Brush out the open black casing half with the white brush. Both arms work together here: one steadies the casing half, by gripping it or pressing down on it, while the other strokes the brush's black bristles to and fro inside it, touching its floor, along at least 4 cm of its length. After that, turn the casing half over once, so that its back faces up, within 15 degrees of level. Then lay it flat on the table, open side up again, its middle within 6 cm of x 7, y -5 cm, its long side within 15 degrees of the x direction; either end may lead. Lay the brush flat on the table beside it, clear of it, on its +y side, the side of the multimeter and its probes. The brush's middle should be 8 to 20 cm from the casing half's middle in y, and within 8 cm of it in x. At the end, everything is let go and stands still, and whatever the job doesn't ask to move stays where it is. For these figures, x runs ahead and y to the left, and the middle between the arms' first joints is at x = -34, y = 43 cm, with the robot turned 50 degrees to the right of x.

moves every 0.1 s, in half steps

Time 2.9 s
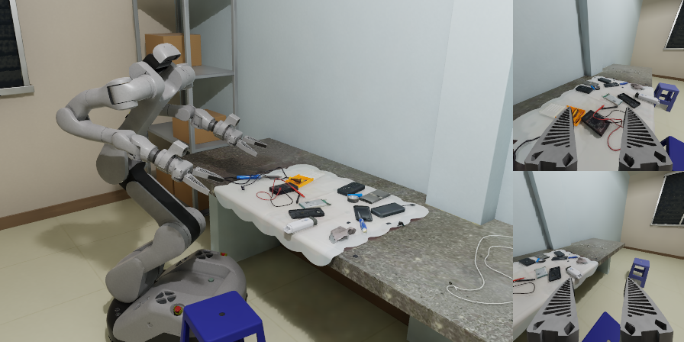C520 R466660639589534470468500405119e320613709 L509664760586538466463500407119e357609817

R518510502500494500461 L508508483501508502460
R535520506500486500461 L514518464502516503460
R568538505500474500480 L530532430502530506460
R594550507500464500505 L542544405503540508460
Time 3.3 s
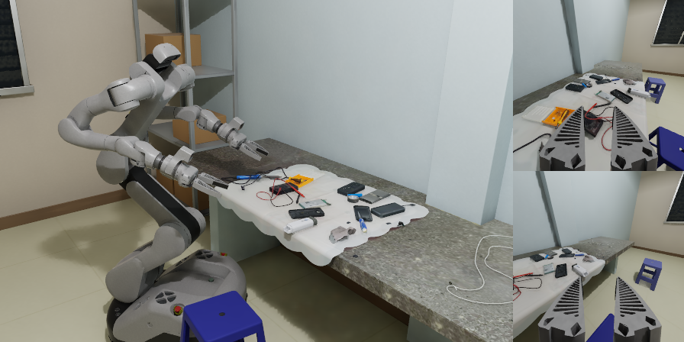C520 R474667642592536483482501402078e324625701 L512671750578542454450500413055e366619821

R610552506497460499500 L551546392503544505463
R613550504496460498500 L552544391503546505487
R614550501499460498500 L554544394506546506500
R614550498497460499500 L558542396508546504500
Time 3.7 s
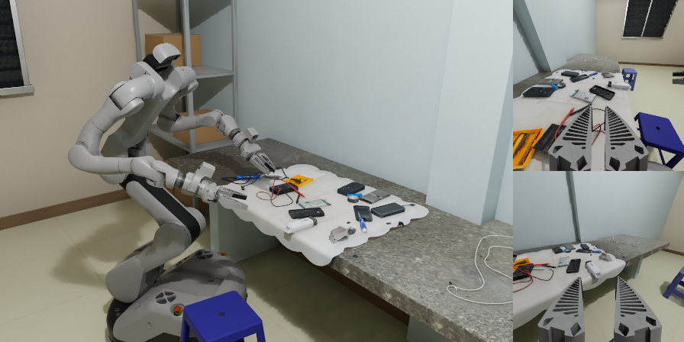C520 R495680645593536510510502401079e342646677 L520682729558548434425498434029e397638828

R616548497496460498500 L556542393507546503500
R617546513499458498500 L557542397508546502500
R617546513499458498500 L559542401510546501500
R616544509499458498500 L563538403510544501500
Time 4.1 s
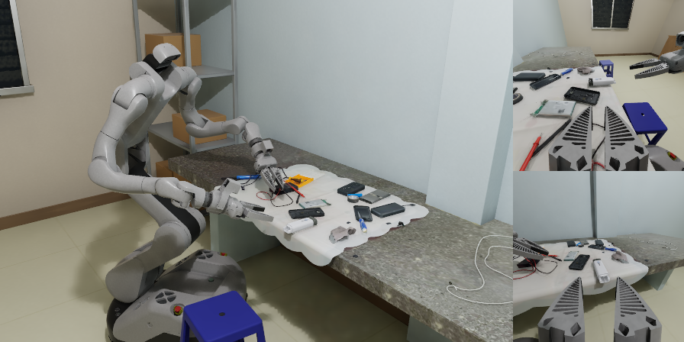C520 R516693648585537537539503408079e366654656 L527694706530554422408497462029e433643827

R603536503498466497500 L561528418506536498500
R590526498498472497500 L561518433505530497500
R562516502498480497500 L545510456505520497500
R544504497498488497500 L537498473504512495500
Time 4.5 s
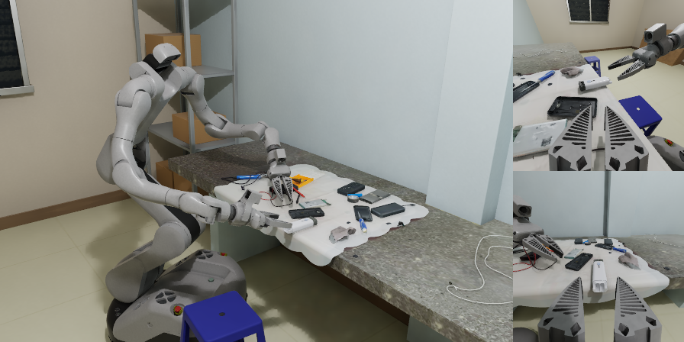C520 R530699648578536550554502416079e389654647 L534699694515557419402498480029e456641820

R522502504499494498500 L518498488501506497500
R510500508 L509498496
R502502511
R501504512
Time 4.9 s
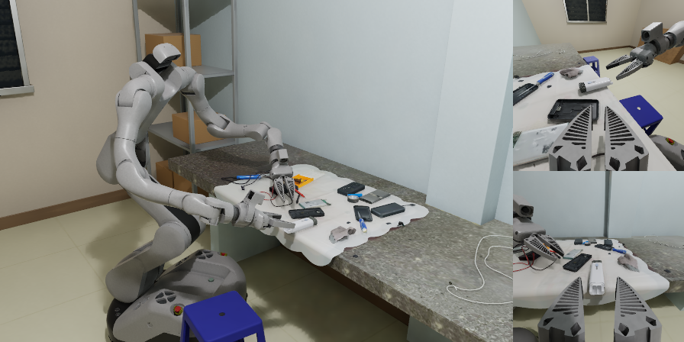C520 R532699647578536551554501416079e392654646 L535699693514557419402499482029e458640819

R501504512
R501502512
R501502512
R501504512
R499504510
R499502510
R501502512
R501502512
R499504510
R512514521
R523524531
R543532543 L502516489
R557536549 L504532478
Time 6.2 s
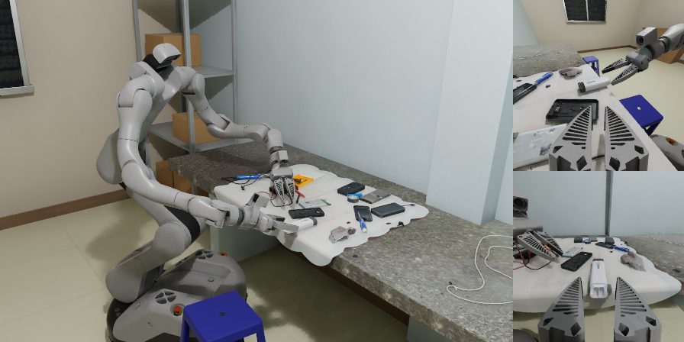C520 R535703651578537551555501416079e396654648 L535700692514557419402499482029e459640818

R558526548 L508540473500502500500
R557514542 L510544472
R544506533 L510534479
R532502527 L507522486
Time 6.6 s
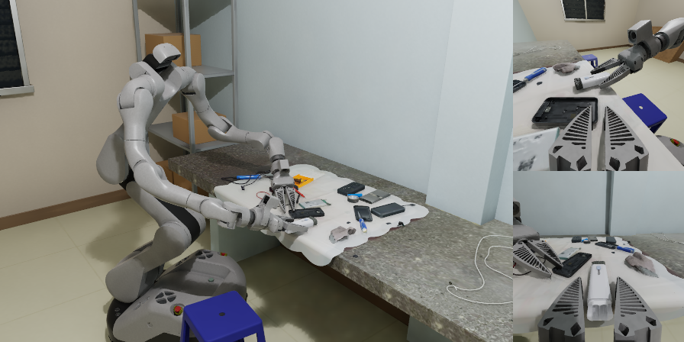C520 R545708658578536551555502416079e406654652 L536709687513557419401499484029e461642813

R517502518500498500460 L506510494500498500471
R506500513500498500460 L503502498500498500471
R501500509498498501460 L503502501500500500490
R499502510498498501460
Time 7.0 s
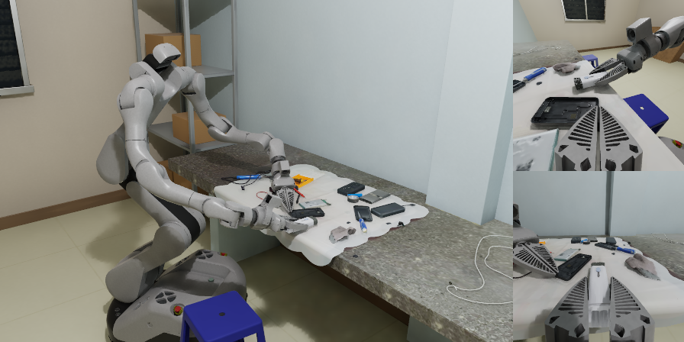C520 R547707659578536551555502416052e408653653 L537710686513557419401499483001e461643812

R498504508498498501460
R498506508500498500460
R498506508
R499502510
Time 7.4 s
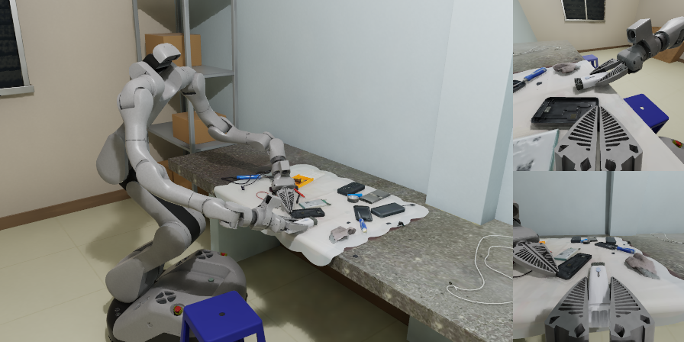C520 R547708659578536551555502416052e408653653 L537710686513557419401499483001e461643812

R499500510
R499500510
R501500512
R501500512
R499500510
R499500510
R498502508
R498504508
R498504508
R501486512498498504490
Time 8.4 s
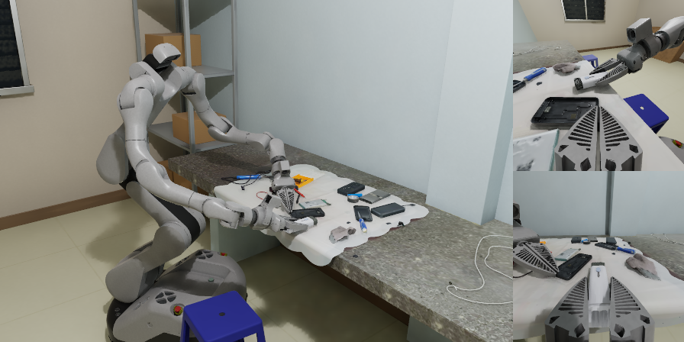C520 R547707659578536552555502416052e408653652 L537710686513557419401499483001e461642812

R501468516496498505490
R504460524491496511490
R506460530488494518490
R515466548481486525490
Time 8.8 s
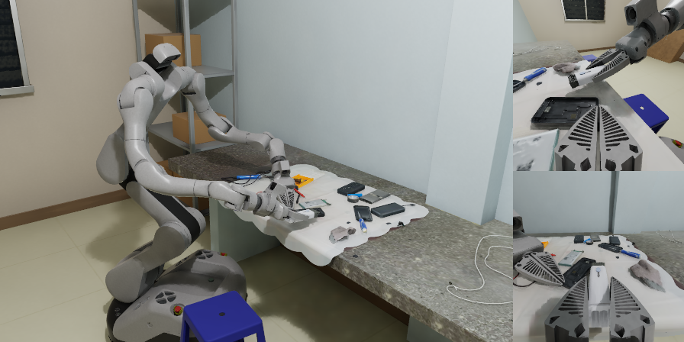C520 R548700663573544552557502418052e407653651 L537710686513557419401499483001e461642812

R522472555474480529490
R531470554471480529490
R537466552468480528490
R536468550470480527490
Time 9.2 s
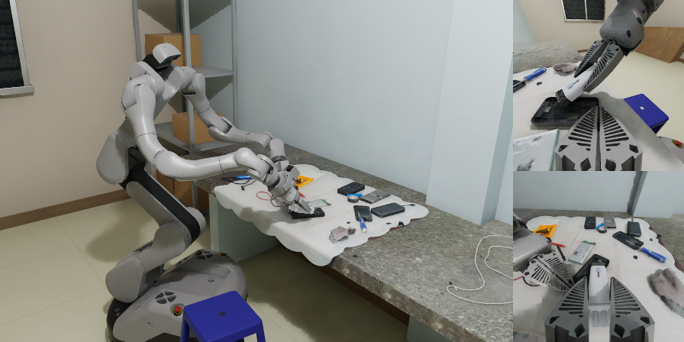C520 R551698678550571549570501428052e426643648 L537710686513557419401499483001e461642812

R539464544472482523490
R532468529480488513490
R526472521487492506490
R511490509493496504490
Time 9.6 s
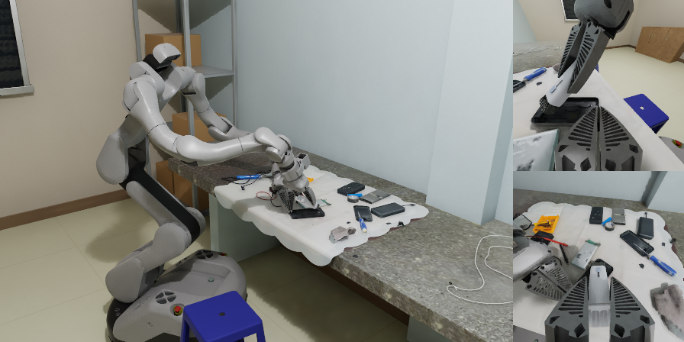C520 R556695683539581544575500434052e441633650 L537710686513557419401499483001e461642812

R505496504e510486493
Re502494489
R500500493
hold
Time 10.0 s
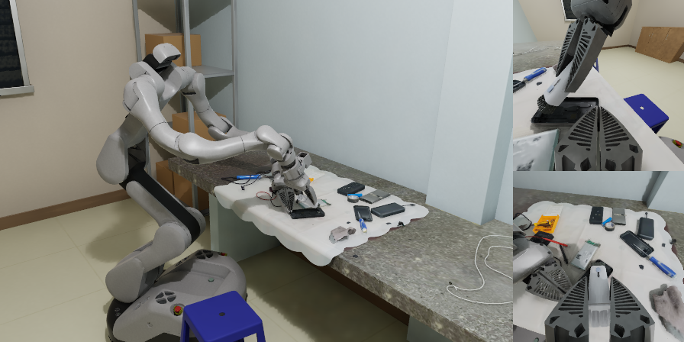C520 R556694684538582543575500434052e442631650 L537710686513557419401499483001e461642812

hold
hold
hold
hold
hold
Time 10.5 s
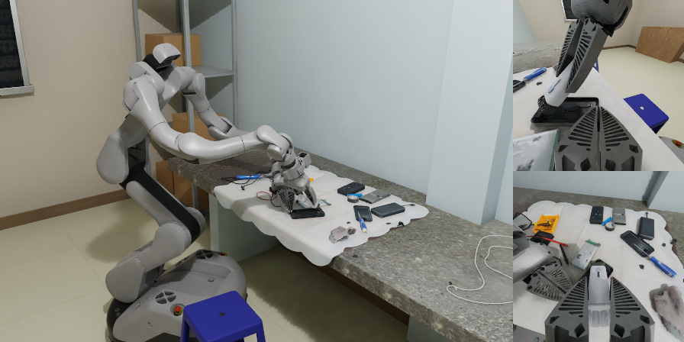C520 R556694684538582543575500434052e442631649 L537710686513557419401499483001e461642812

R501512502500500500505 L500500500500500500505
R501524502
R498528504
R494528506499498503500
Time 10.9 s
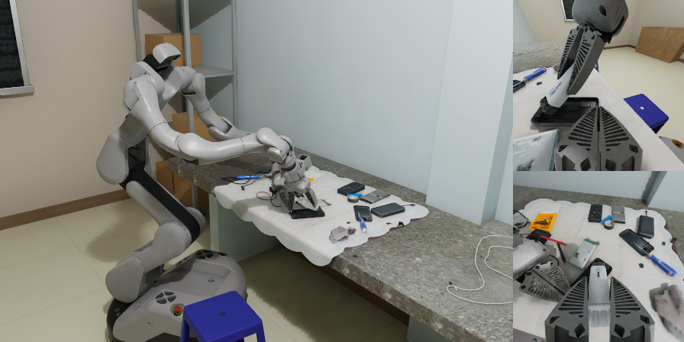C520 R557697683538582543575500434052e442631650 L537710686513557419401499483001e461642812

R489522505498498504500
R485510503495500503500
R473504496e486504476
R463508491e475508466
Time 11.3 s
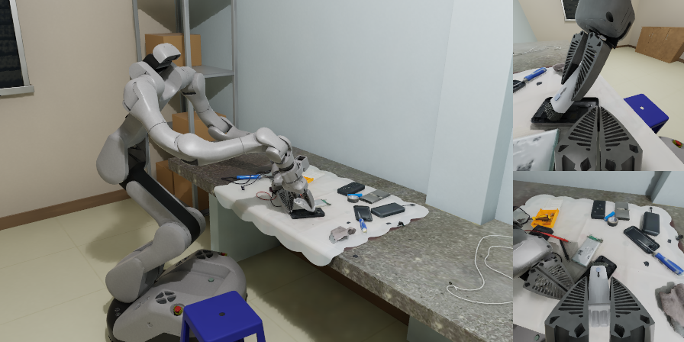C520 R553698684537583541575499434052e440632648 L537710686513557419401499483001e461642812

R456510481497500502500
R450512486
R448512491499500506500
R451508492
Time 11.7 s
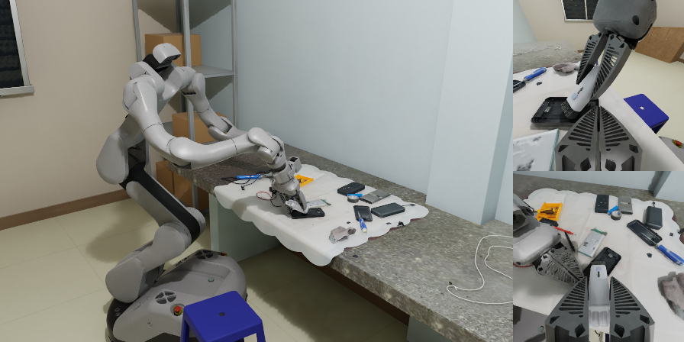C520 R546699682536585540576499435051e435634643 L537710686513557419401499483001e461642812

R464504493
R476502492499502503500
R496496493
R511492498
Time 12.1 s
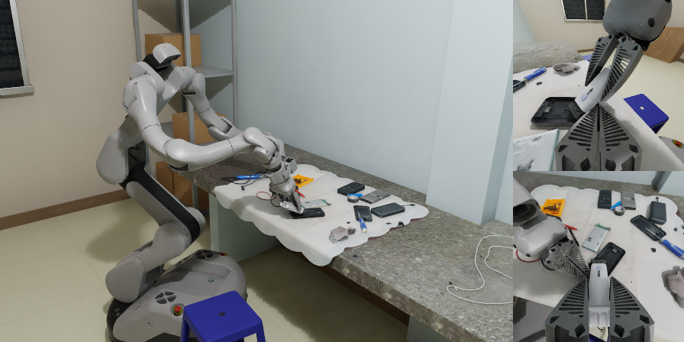C520 R541700681534586539575500434050e433635641 L537710686513557419401499483001e461642812

R527492501e526480502
R539492505498500501500e537474509
R551492504
R554492509
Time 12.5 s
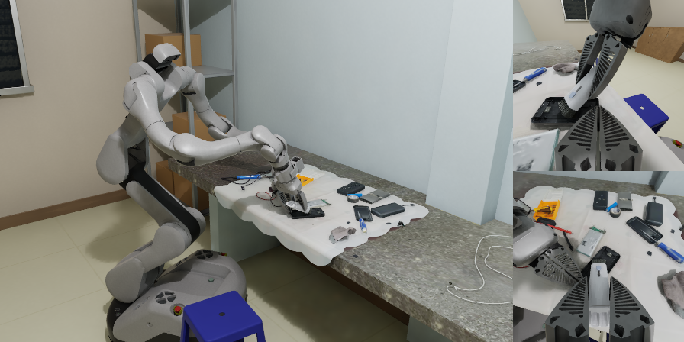C520 R548700681533586538575501434050e439631643 L537710686513557419401499483001e461642812

R548498511
R545502511497500499500
R534502508
R525500505497498499500
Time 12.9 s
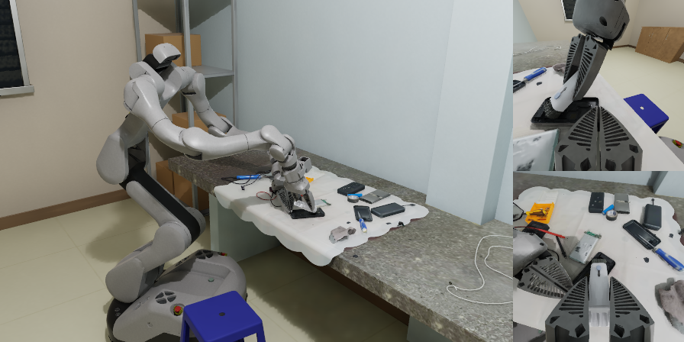C520 R555700683533587538575500434050e445627649 L537710686513557419401499483001e461642812

R506502498
R493502497497500502500
R474506493
R462508489
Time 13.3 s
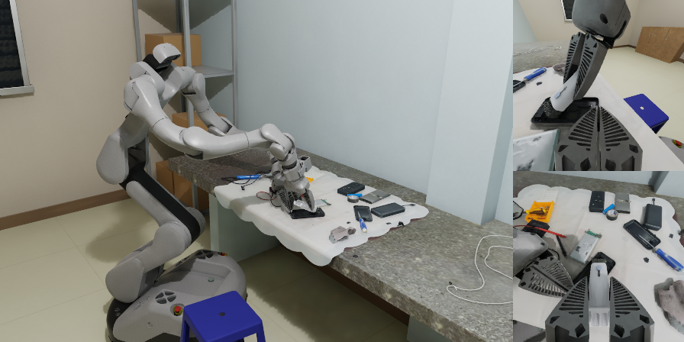C520 R553700683532587536575500434050e444627648 L537710686513557419401499483001e461642812

R451510487
R448508484498500501500
R453502483e466512463
R460496483499502503500e471506467
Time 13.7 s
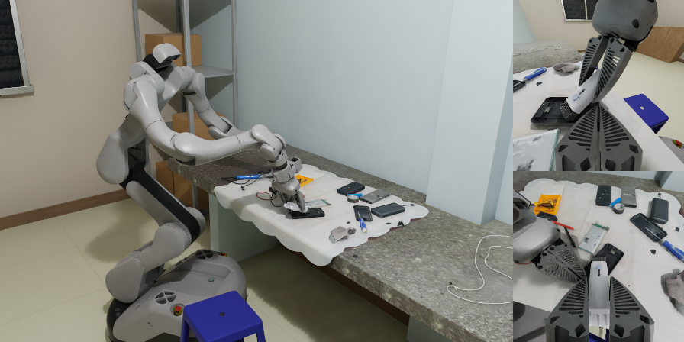C520 R544701681532588536576499435050e438631642 L537710686513557419401499483001e461642812

R470498484
R474504493
R491504497499502503500
R506500501
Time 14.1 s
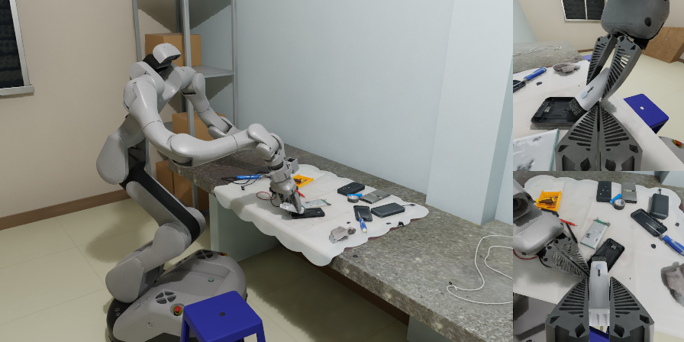C520 R540701679530589535575500434050e436631639 L537710686513557419401499483001e461642812

R523496506498500501500
R534498508
R547494509
R553496511498500501500
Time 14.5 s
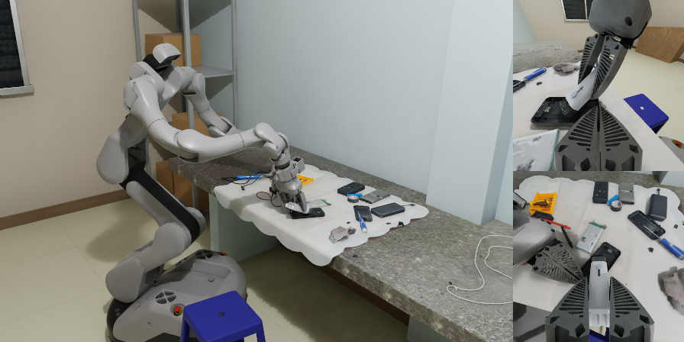C520 R547701680529589534575500434050e442628644 L537710686513557419401499483001e461642812

R550498510
R548498511497498499500
R534502508
R523500509
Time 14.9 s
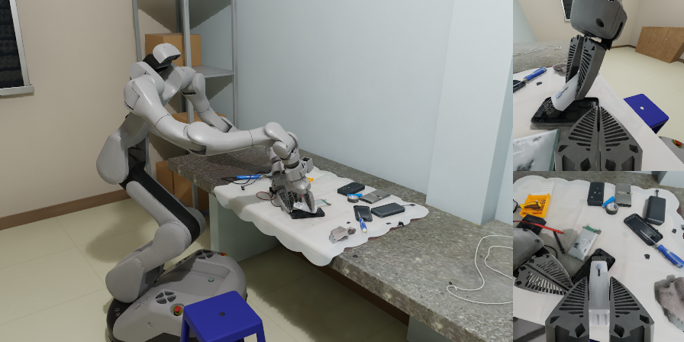C520 R554701682529590533575500434050e448624650 L537710686513557419401499483001e461642812

R508488502
R499474498
R491468482502506496500e486498464
R488470467506512494500e470512451
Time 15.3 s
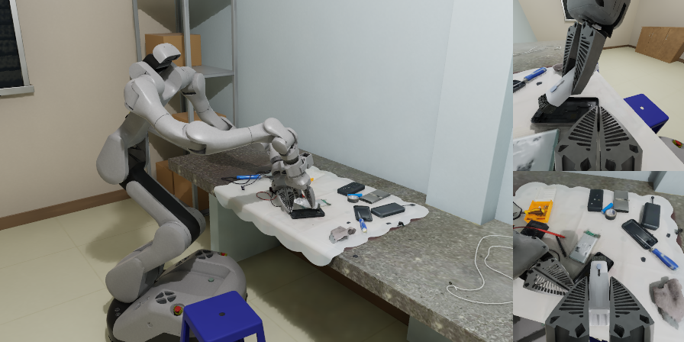C520 R554696681531589533574499433050e446624647 L537710686513557419401499483001e461642812

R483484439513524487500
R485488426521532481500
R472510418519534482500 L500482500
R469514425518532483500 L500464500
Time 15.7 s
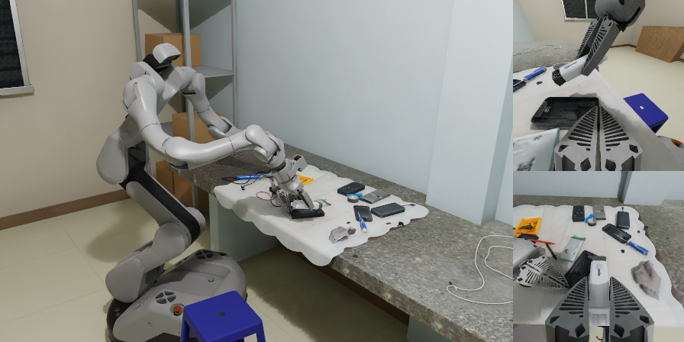C520 R552692668550579535559499419050e432634638 L537709687513558419401499483001e462642812

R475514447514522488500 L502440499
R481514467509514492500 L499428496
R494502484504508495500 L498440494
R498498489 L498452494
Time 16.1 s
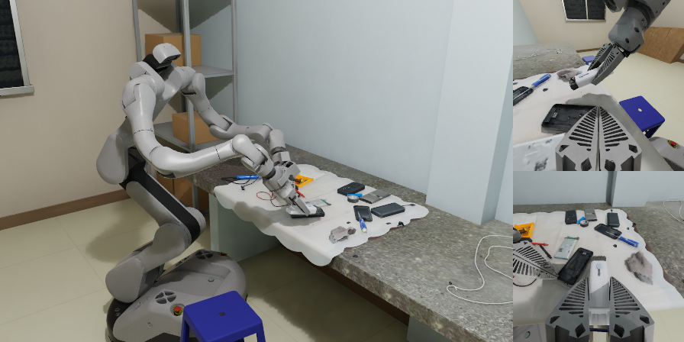C520 R549695663556576534552500415050e422640638 L537700687513558419402499483000e462641814

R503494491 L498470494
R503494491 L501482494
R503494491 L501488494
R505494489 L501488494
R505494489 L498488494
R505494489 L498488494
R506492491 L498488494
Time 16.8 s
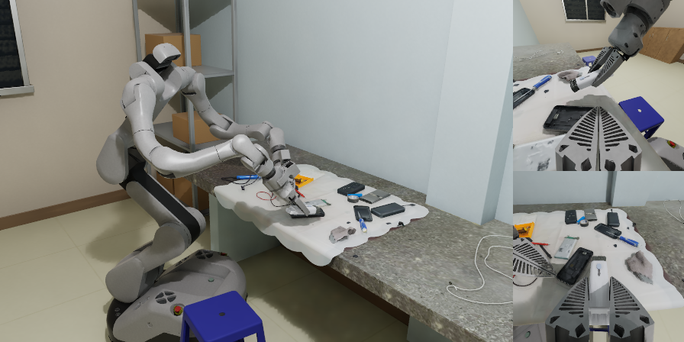C520 R549695663556576534552500415050e422640638 L537698687513558420402499483000e462640814

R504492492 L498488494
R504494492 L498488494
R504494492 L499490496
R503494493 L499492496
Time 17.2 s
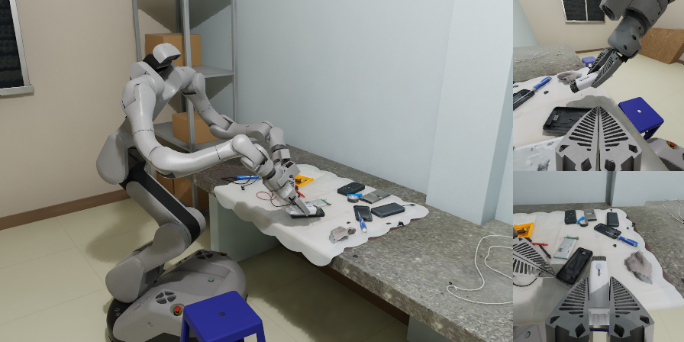C520 R549695662556576534552500415050e422640638 L537697687513557419401499483000e462640814

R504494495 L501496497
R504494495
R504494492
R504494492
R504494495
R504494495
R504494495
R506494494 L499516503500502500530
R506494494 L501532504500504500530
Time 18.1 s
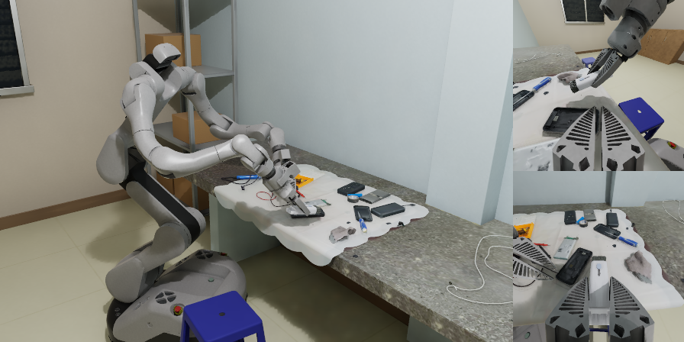C520 R549695662556576534552500414050e422640638 L537698687512557418401499484019e463640814

R502496496 L499546506502506499518
R502496496 L502550506502506499500
R502496496 L502544503
R504494495 L501536502
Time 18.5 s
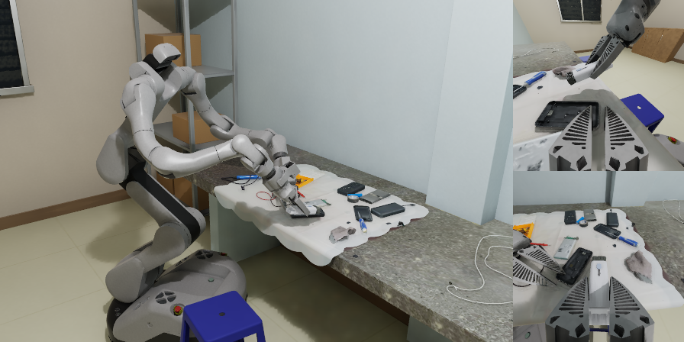C520 R549695662556575534552500414050e422640638 L537706687510557418401499487028e463641813

R504494495 L500530500
R502496496 L503528501
R502496496 L503518501502500499471
R503496498 L501506502502500499471
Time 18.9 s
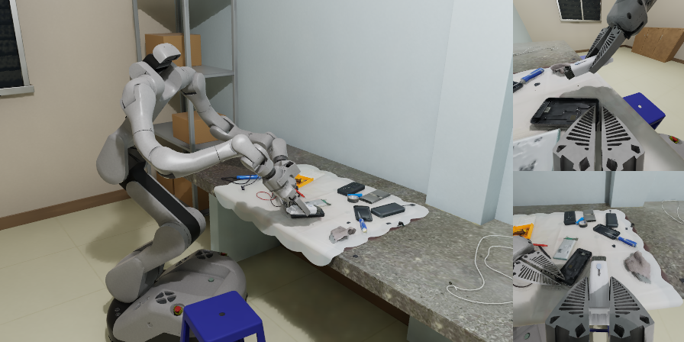C520 R549694662556575534551500414050e422640638 L537710687509556418401498487006e463641812

R502498499 L501504502502500499490
L499504503
L499506503
L499506503
L501506504
L501506504
L499506503
L499506503
L501506504
L501506504
L499506503
L499506503
L501506504
L501506504
L499506503
L499506503502500499514
L501506504502500499508
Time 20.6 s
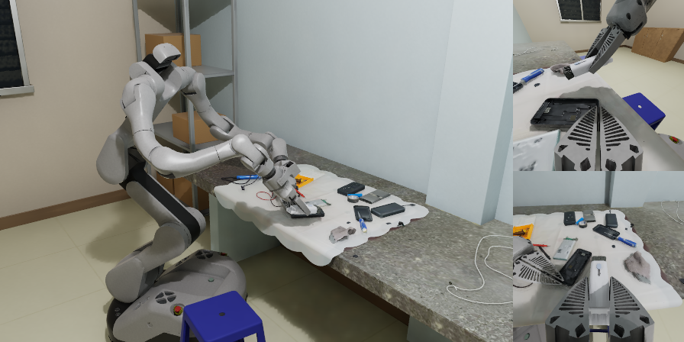C520 R549694662557575534551500414050e422640638 L537710687509556418401499488006e463641812

L501506504502500499505
L501508504
L501508504
L501508504
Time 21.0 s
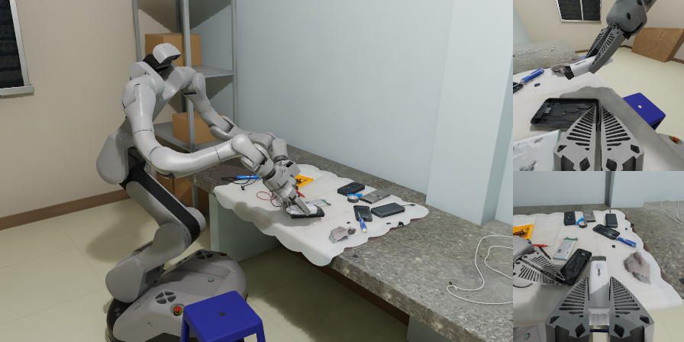C520 R549694662557575534551500414050e422640638 L537710687510556418401499488008e463641812

L499506503
L499506503
L499506503
L499506503
L499506503
L498504501
L498504501
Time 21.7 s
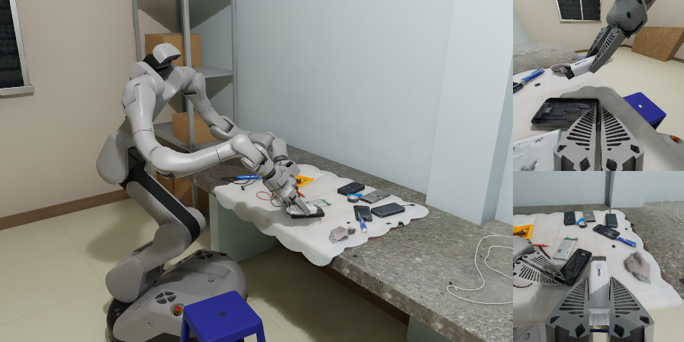C520 R549694662557575534551500414050e422640638 L537710687510557418401499488008e463641812

L498504501
L499504503
L499504503
L498504501
L498504501501500502492
L499504503501500502492
L499504503
L499504503
L499504503
L499504503
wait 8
R500500500500500500505
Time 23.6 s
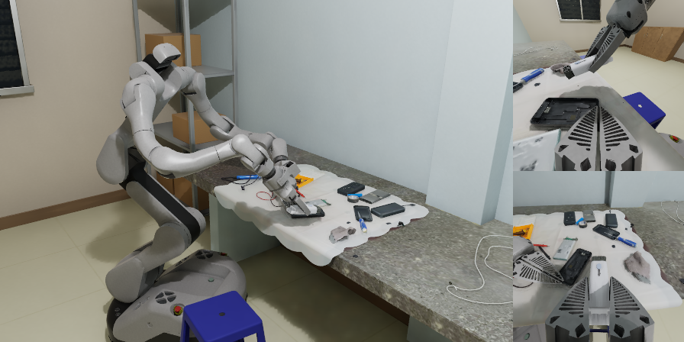C520 R549694662557575534551500414050e422640638 L537710687509557418401499488001e463641812

hold
hold
L498484501
L498466501
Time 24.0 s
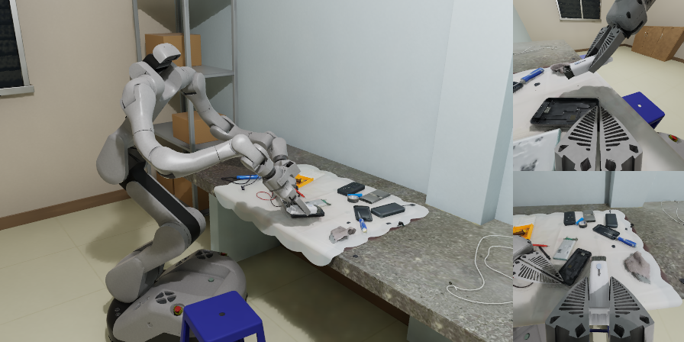C520 R549694662557575534551500414049e422640638 L537709688509557419401499488001e464641812

L500444500
L499436498
L499446498
L502458499
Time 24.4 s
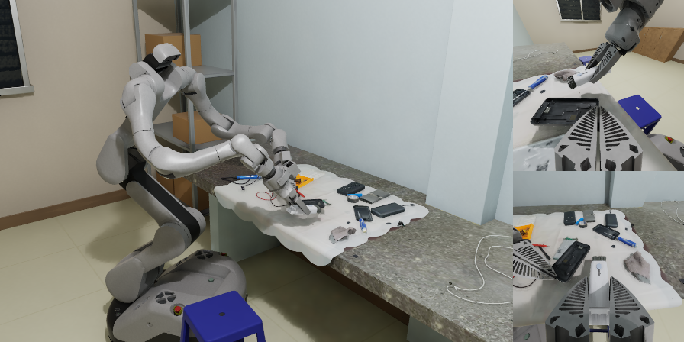C520 R549694662557575534551500414049e422640638 L537700688509558419401499488001e464640814

L502476499
L502486496
L501492497
L501492497
L501492497
L501492497
L501492497
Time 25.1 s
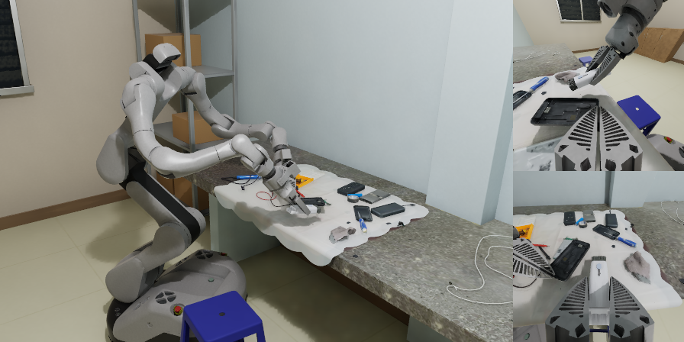C520 R549694662557575534551500414049e422640638 L537697688509557419401499488001e464639814

L501494497
L499496498
hold
hold
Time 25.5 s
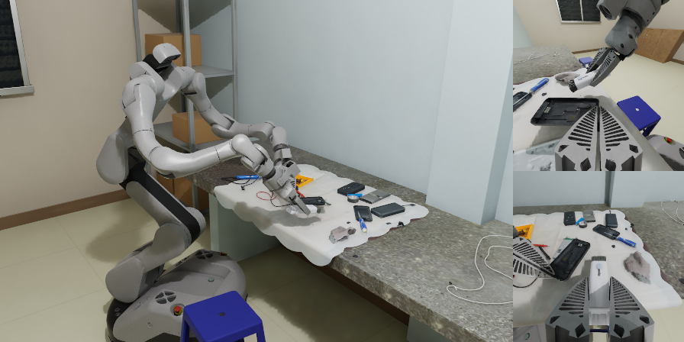C520 R549694662557575534551500414049e422640638 L537697687509557418401499488001e464639814

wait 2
R500500500500500500490 L506490501498502489499
L508480502496506479499
L518462505491510458499
L523448506490512442499
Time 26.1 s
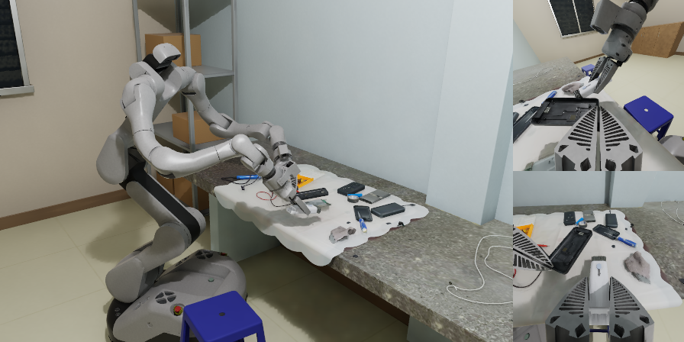C520 R549694662557575534551500414049e422640638 L541689687517550415402520492001e461639818

L519444507493512435499
L517444508494510434499
L519442507496508433499
L518444505499506431499
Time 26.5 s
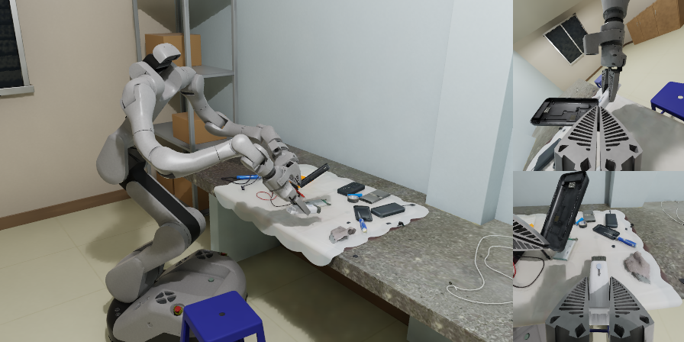C520 R549694662557575534551500414049e422640638 L547676688533534412422563496001e455638824

L518442505503502428499
L517440503506498429499
L517440503508496430499
L517440503510494428499
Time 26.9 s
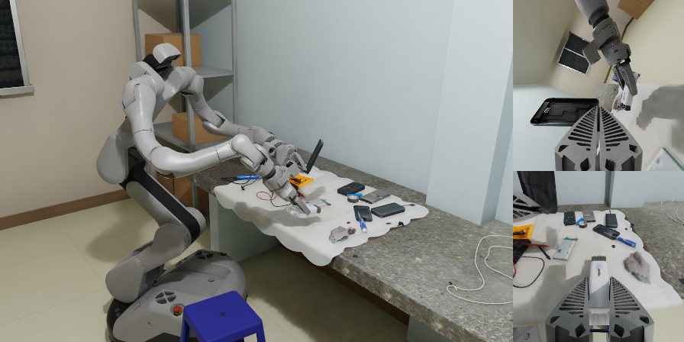C520 R549694662557575534551500414049e422640638 L553662690549517414465593498001e452638826

L514440500514490428499
L514440500517486431499
R492504517502500496490 L519438504519480432499
R483506533506500494490 L522438504521478431499
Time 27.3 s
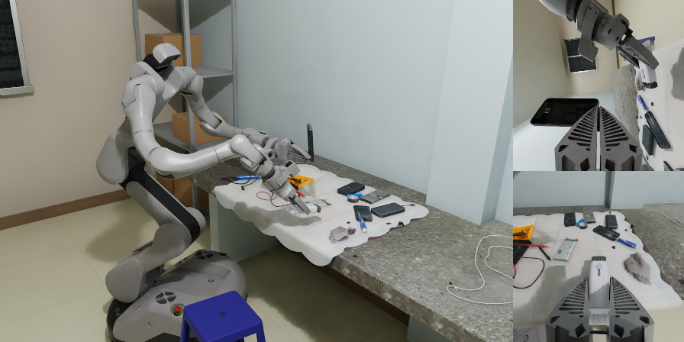C520 R549694663558574534551500414049e420642639 L557649691563499422515598511001e450640825

R468514560508502490490 L522434504522476432499
R459518580510504486490 L525432505525472433499
R451524595511502488490 L527426504527468432499
R448524595511502488490e415546545 L528428506528464433499
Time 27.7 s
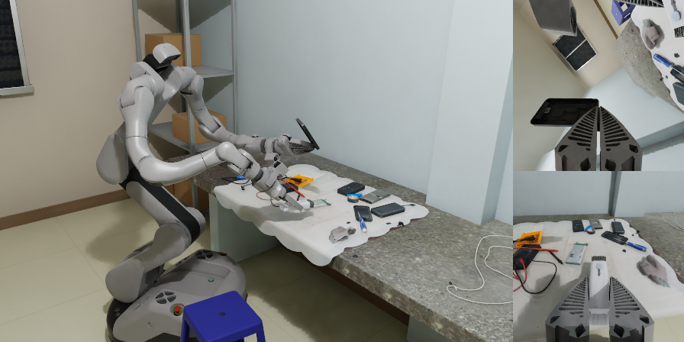C520 R543696677566566536549499413049e407651646 L562636692573480434554576537001e451644818

R452522590513502487490 L531428506532460436499
R451524585511502488490 L531428506534458439499
R459532575509502492490 L528426506533456442499
R467540563506502494490 L527428504534454443499
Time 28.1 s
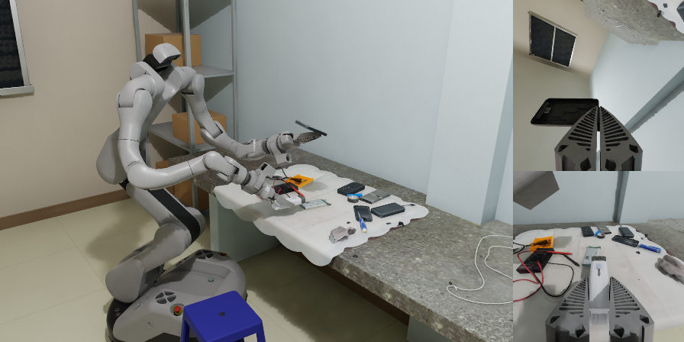C520 R536699690572557538547500412049e393657654 L567622694578462450562535570001e455648807

R474548548 L523438502530460451499
R476554547 L519448499527464461499
R484544530 L511466498517476474499
R487534523 L507478496510486486499
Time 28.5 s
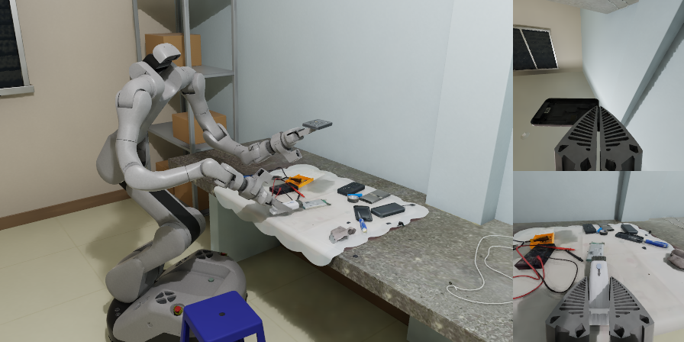C520 R534706694573556538546500411049e389658657 L571613695577451460550509586001e459649800

R489522519 L502490496506492494499e521490498
R490516521 L499498496e518490502
R490512521 L501498497
R489510519
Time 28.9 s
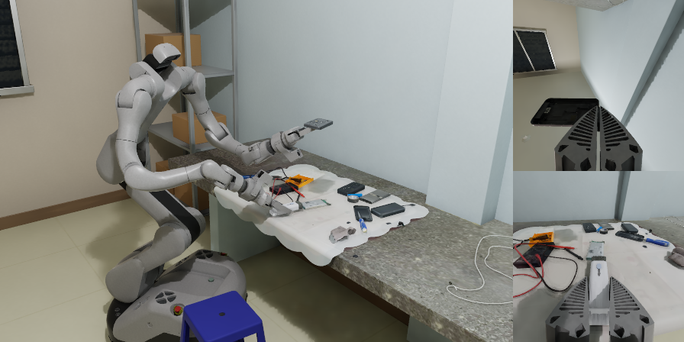C520 R534708694573556538546501411049e389658658 L571612695577450461548506588001e461648800

R491510518
R491510518
R491508518
R491508518
R491508518
R491508518
R491508518
R493506512
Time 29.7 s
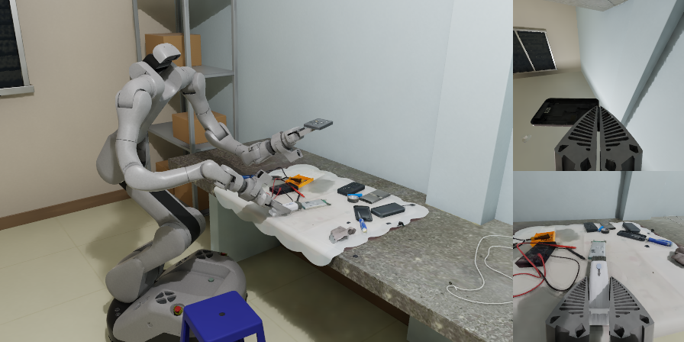C520 R533708696573557539547501412049e389658658 L571612695577450461548506588001e461648799

R496504508
R496504505
R497504502
R497502502
hold
hold
R498504501
R498504501
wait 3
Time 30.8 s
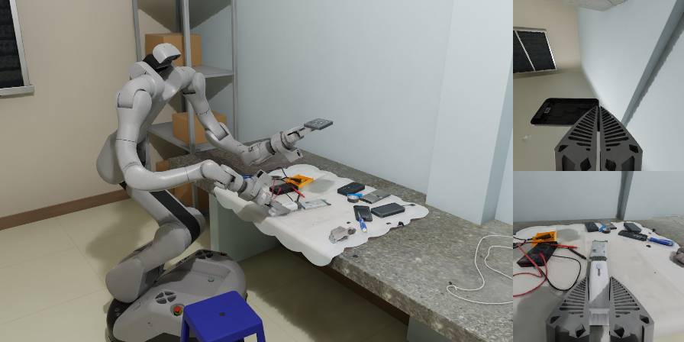C520 R533708696572557539547501412049e388658658 L571612695577450461548506588001e461648799

hold
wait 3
R500500500500500500537 L495510496493508507499
R500500500500500500537 L491520494487516516499
R486490493500500500525 L482542488476528533499
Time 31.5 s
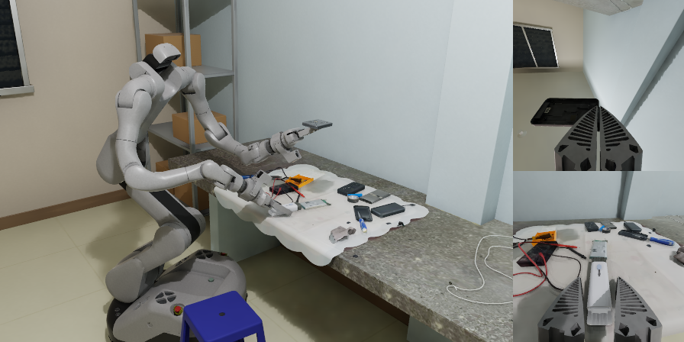C520 R532708697572557539547501412082e387658658 L570615694578453459554517583001e460648801

R471480486 L475560481467538544499
R455466465502504499500 L470570477464538550499
R446454445503508498500 L470570479463536553499
R426450432504516495500 L467570476464534555499
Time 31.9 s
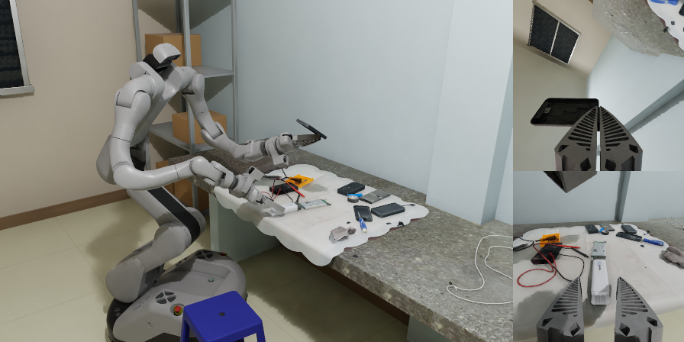C520 R525703693573556539546501411085e380657656 L566626690580467450560553561001e455649805

R412448419504524492500 L470568479464532555499
R401450417504526492500 L467568479464530558499
R400448418505526489500 L467568479464526558499
R412456429503524491500 L466566477467524558499
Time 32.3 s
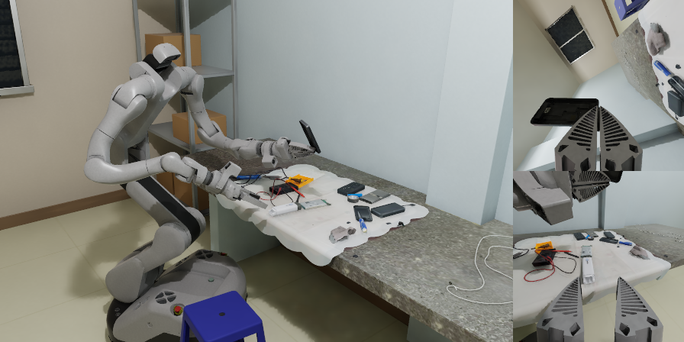C520 R506690675584549525529500404085e353651660 L561641685578488439536589528001e450649811

R422464441503520493500 L467566479466522561499
R450472457504514495500 L467564479466518561499
R467482469502510496500 L466566477469514562499
R487486477501506497500 L467564476470512563499
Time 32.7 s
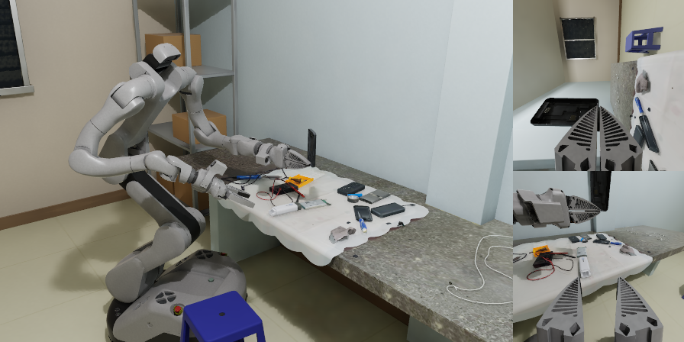C520 R496687669586546519521502402085e340645665 L555655681572506431494600503001e445650812

R498490482 L468562478470510563499
R504490481 L468560478472504562499
R504490481 L468560478473502564499
R505490482 L470560479474498565499
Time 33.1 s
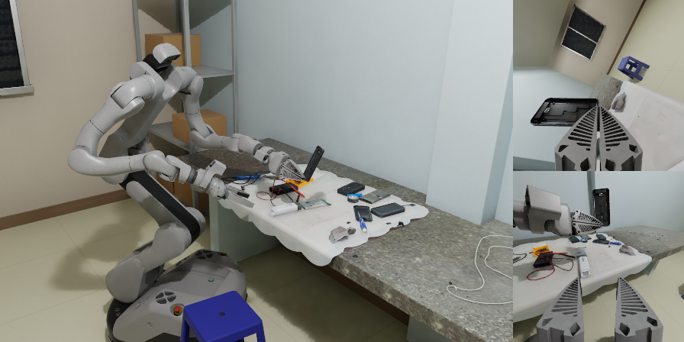C520 R496687669587546519521502402085e339645666 L549669676563523426451586485001e440653808

R503490483 L472560483476496564499
R503490483 L472560480477492563499
R503490483 L473560482478490565499
R503490483 L475560481481486565499
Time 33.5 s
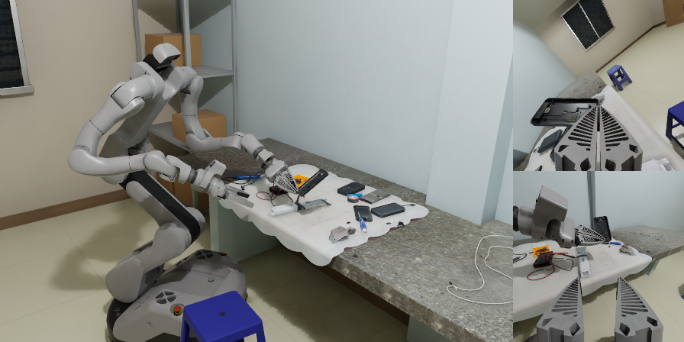C520 R496687669587546519521502402085e339645666 L543683673552539424420552471001e436657798

R503490483 L477556479483484564499
R502492489 L476554478484482563499
R503496493 L476556478486478562499e512504435
R502498496 L483556478490480550499e511502445
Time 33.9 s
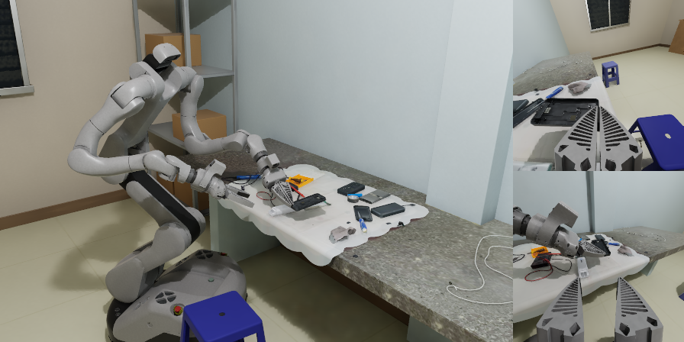C520 R496686667587546518520501402085e339645666 L537696669542553427410511457001e436659785

R501498497 L489560481494484538499
R501498497 L497556485496492519499
R501498497 L502554489497498507499
R502498496 L505540497
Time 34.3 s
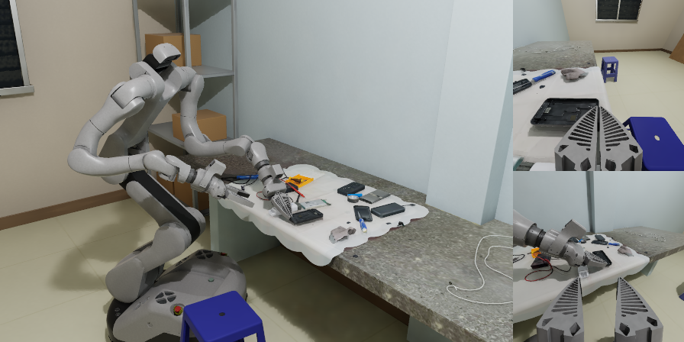C520 R496686667587546518520501402085e339645666 L536707667538557427412499453001e437659780

R502498496 L502526499
L502512499
R501498497 L501504502
R501498497
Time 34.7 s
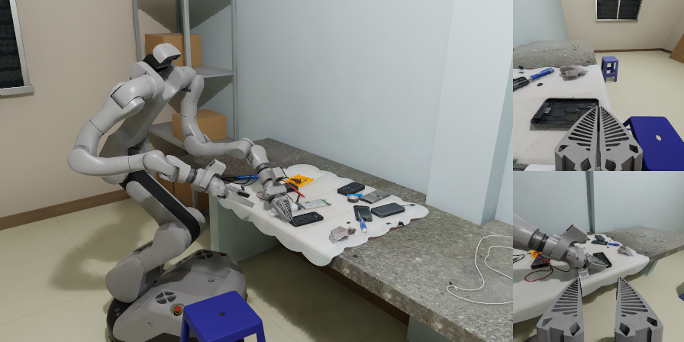C520 R496686667587546518520501402085e339645666 L536710666538557427412499453001e437659780

hold
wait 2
L498500501500498500521
L498500501500498500521
L498486504500500500516
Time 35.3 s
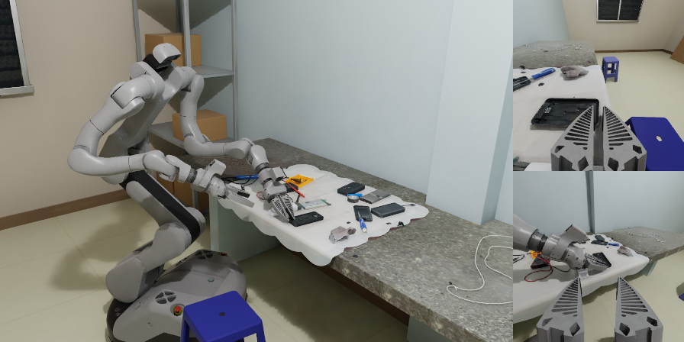C520 R496685667587546518520501402085e339645666 L537709667539557427412499452020e436659780

L496472508
L493456526500498500500
L492448546
L493446579499492498500
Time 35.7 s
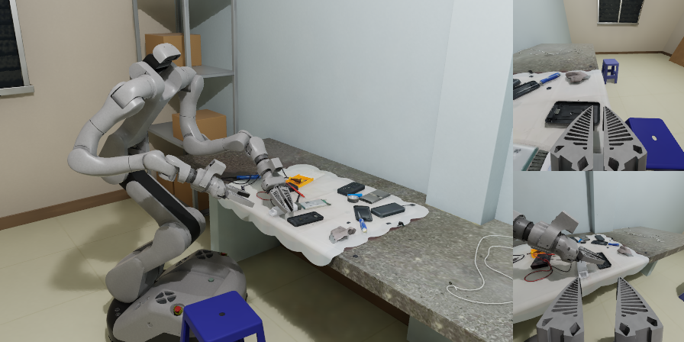C520 R496685667587546518520501402085e339645666 L536699673540555427413498451021e434659784

L497446603498488497500
L491450612498488497500
L489450613498490497500
L488450611496490498500
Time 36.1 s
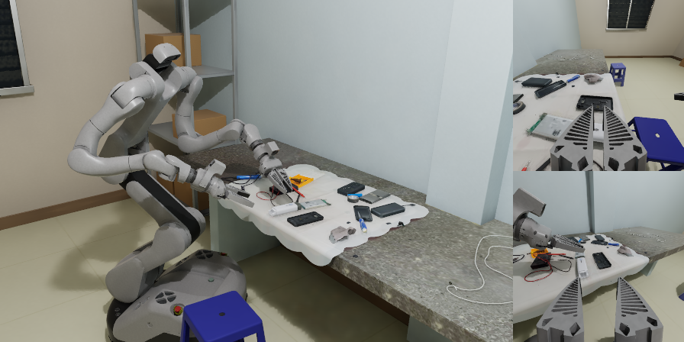C520 R496685667587546518520501402085e339645666 L536687695548552430418500443021e424659794

L488448609496490498500
L487456593497492499500
L488462575497492499500
L490476550
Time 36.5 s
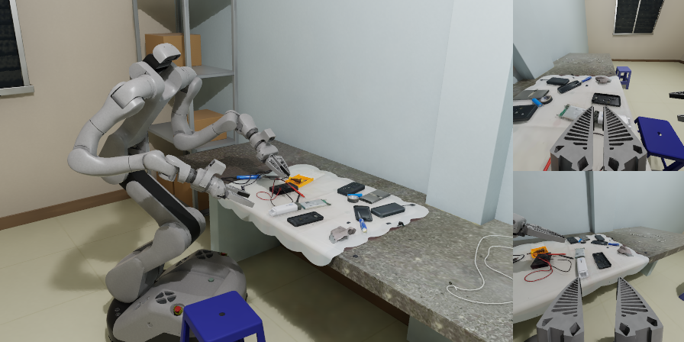C520 R496685667587546518520501402085e339645666 L535678713553550432421499438021e416657801

L491486530e486494522
L496494512
L498500504
hold
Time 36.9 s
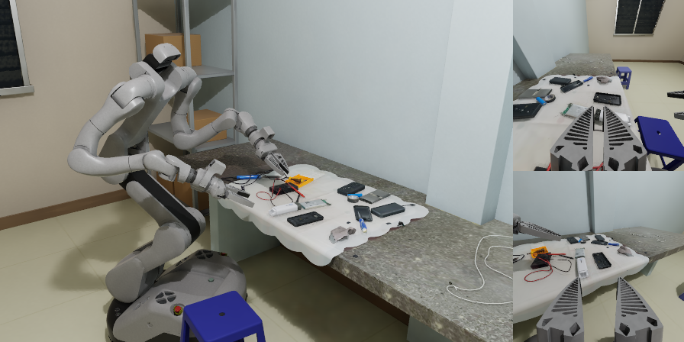C520 R496685667587546518520501402085e339645666 L534677716553550432422499438021e415657803

hold
hold
hold
hold
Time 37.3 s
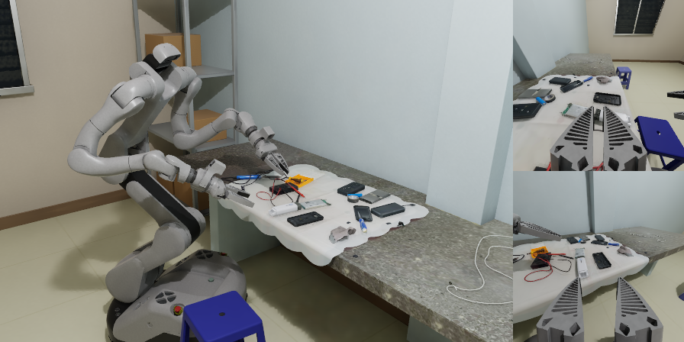C520 R496685667587546518520501402085e339645666 L534677716553550432421499438021e415657803

hold
hold
hold
hold
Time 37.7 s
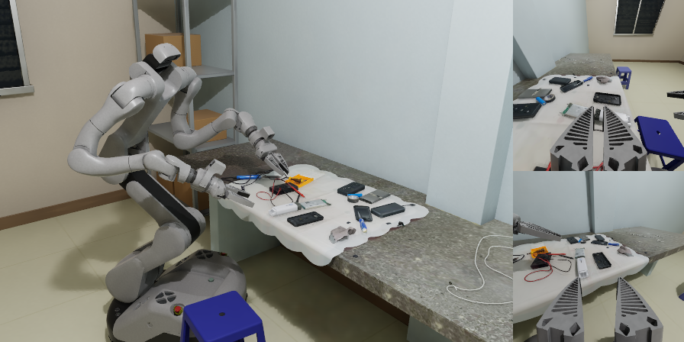C520 R496685667587546518520501402085e339645666 L534677716553550432421499438021e415657803

hold
hold
hold
hold
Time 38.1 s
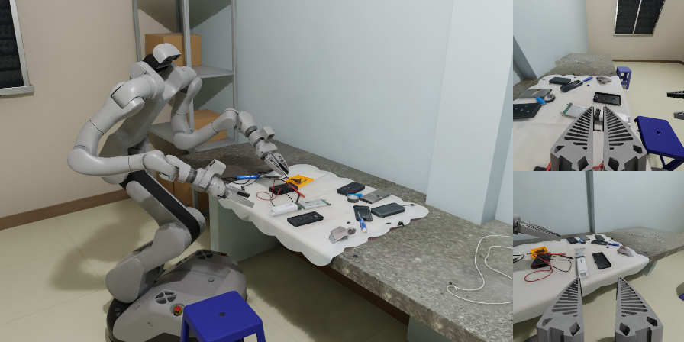C520 R496685667587546518520501402085e339645666 L534677716553550432421499438021e415657803

done
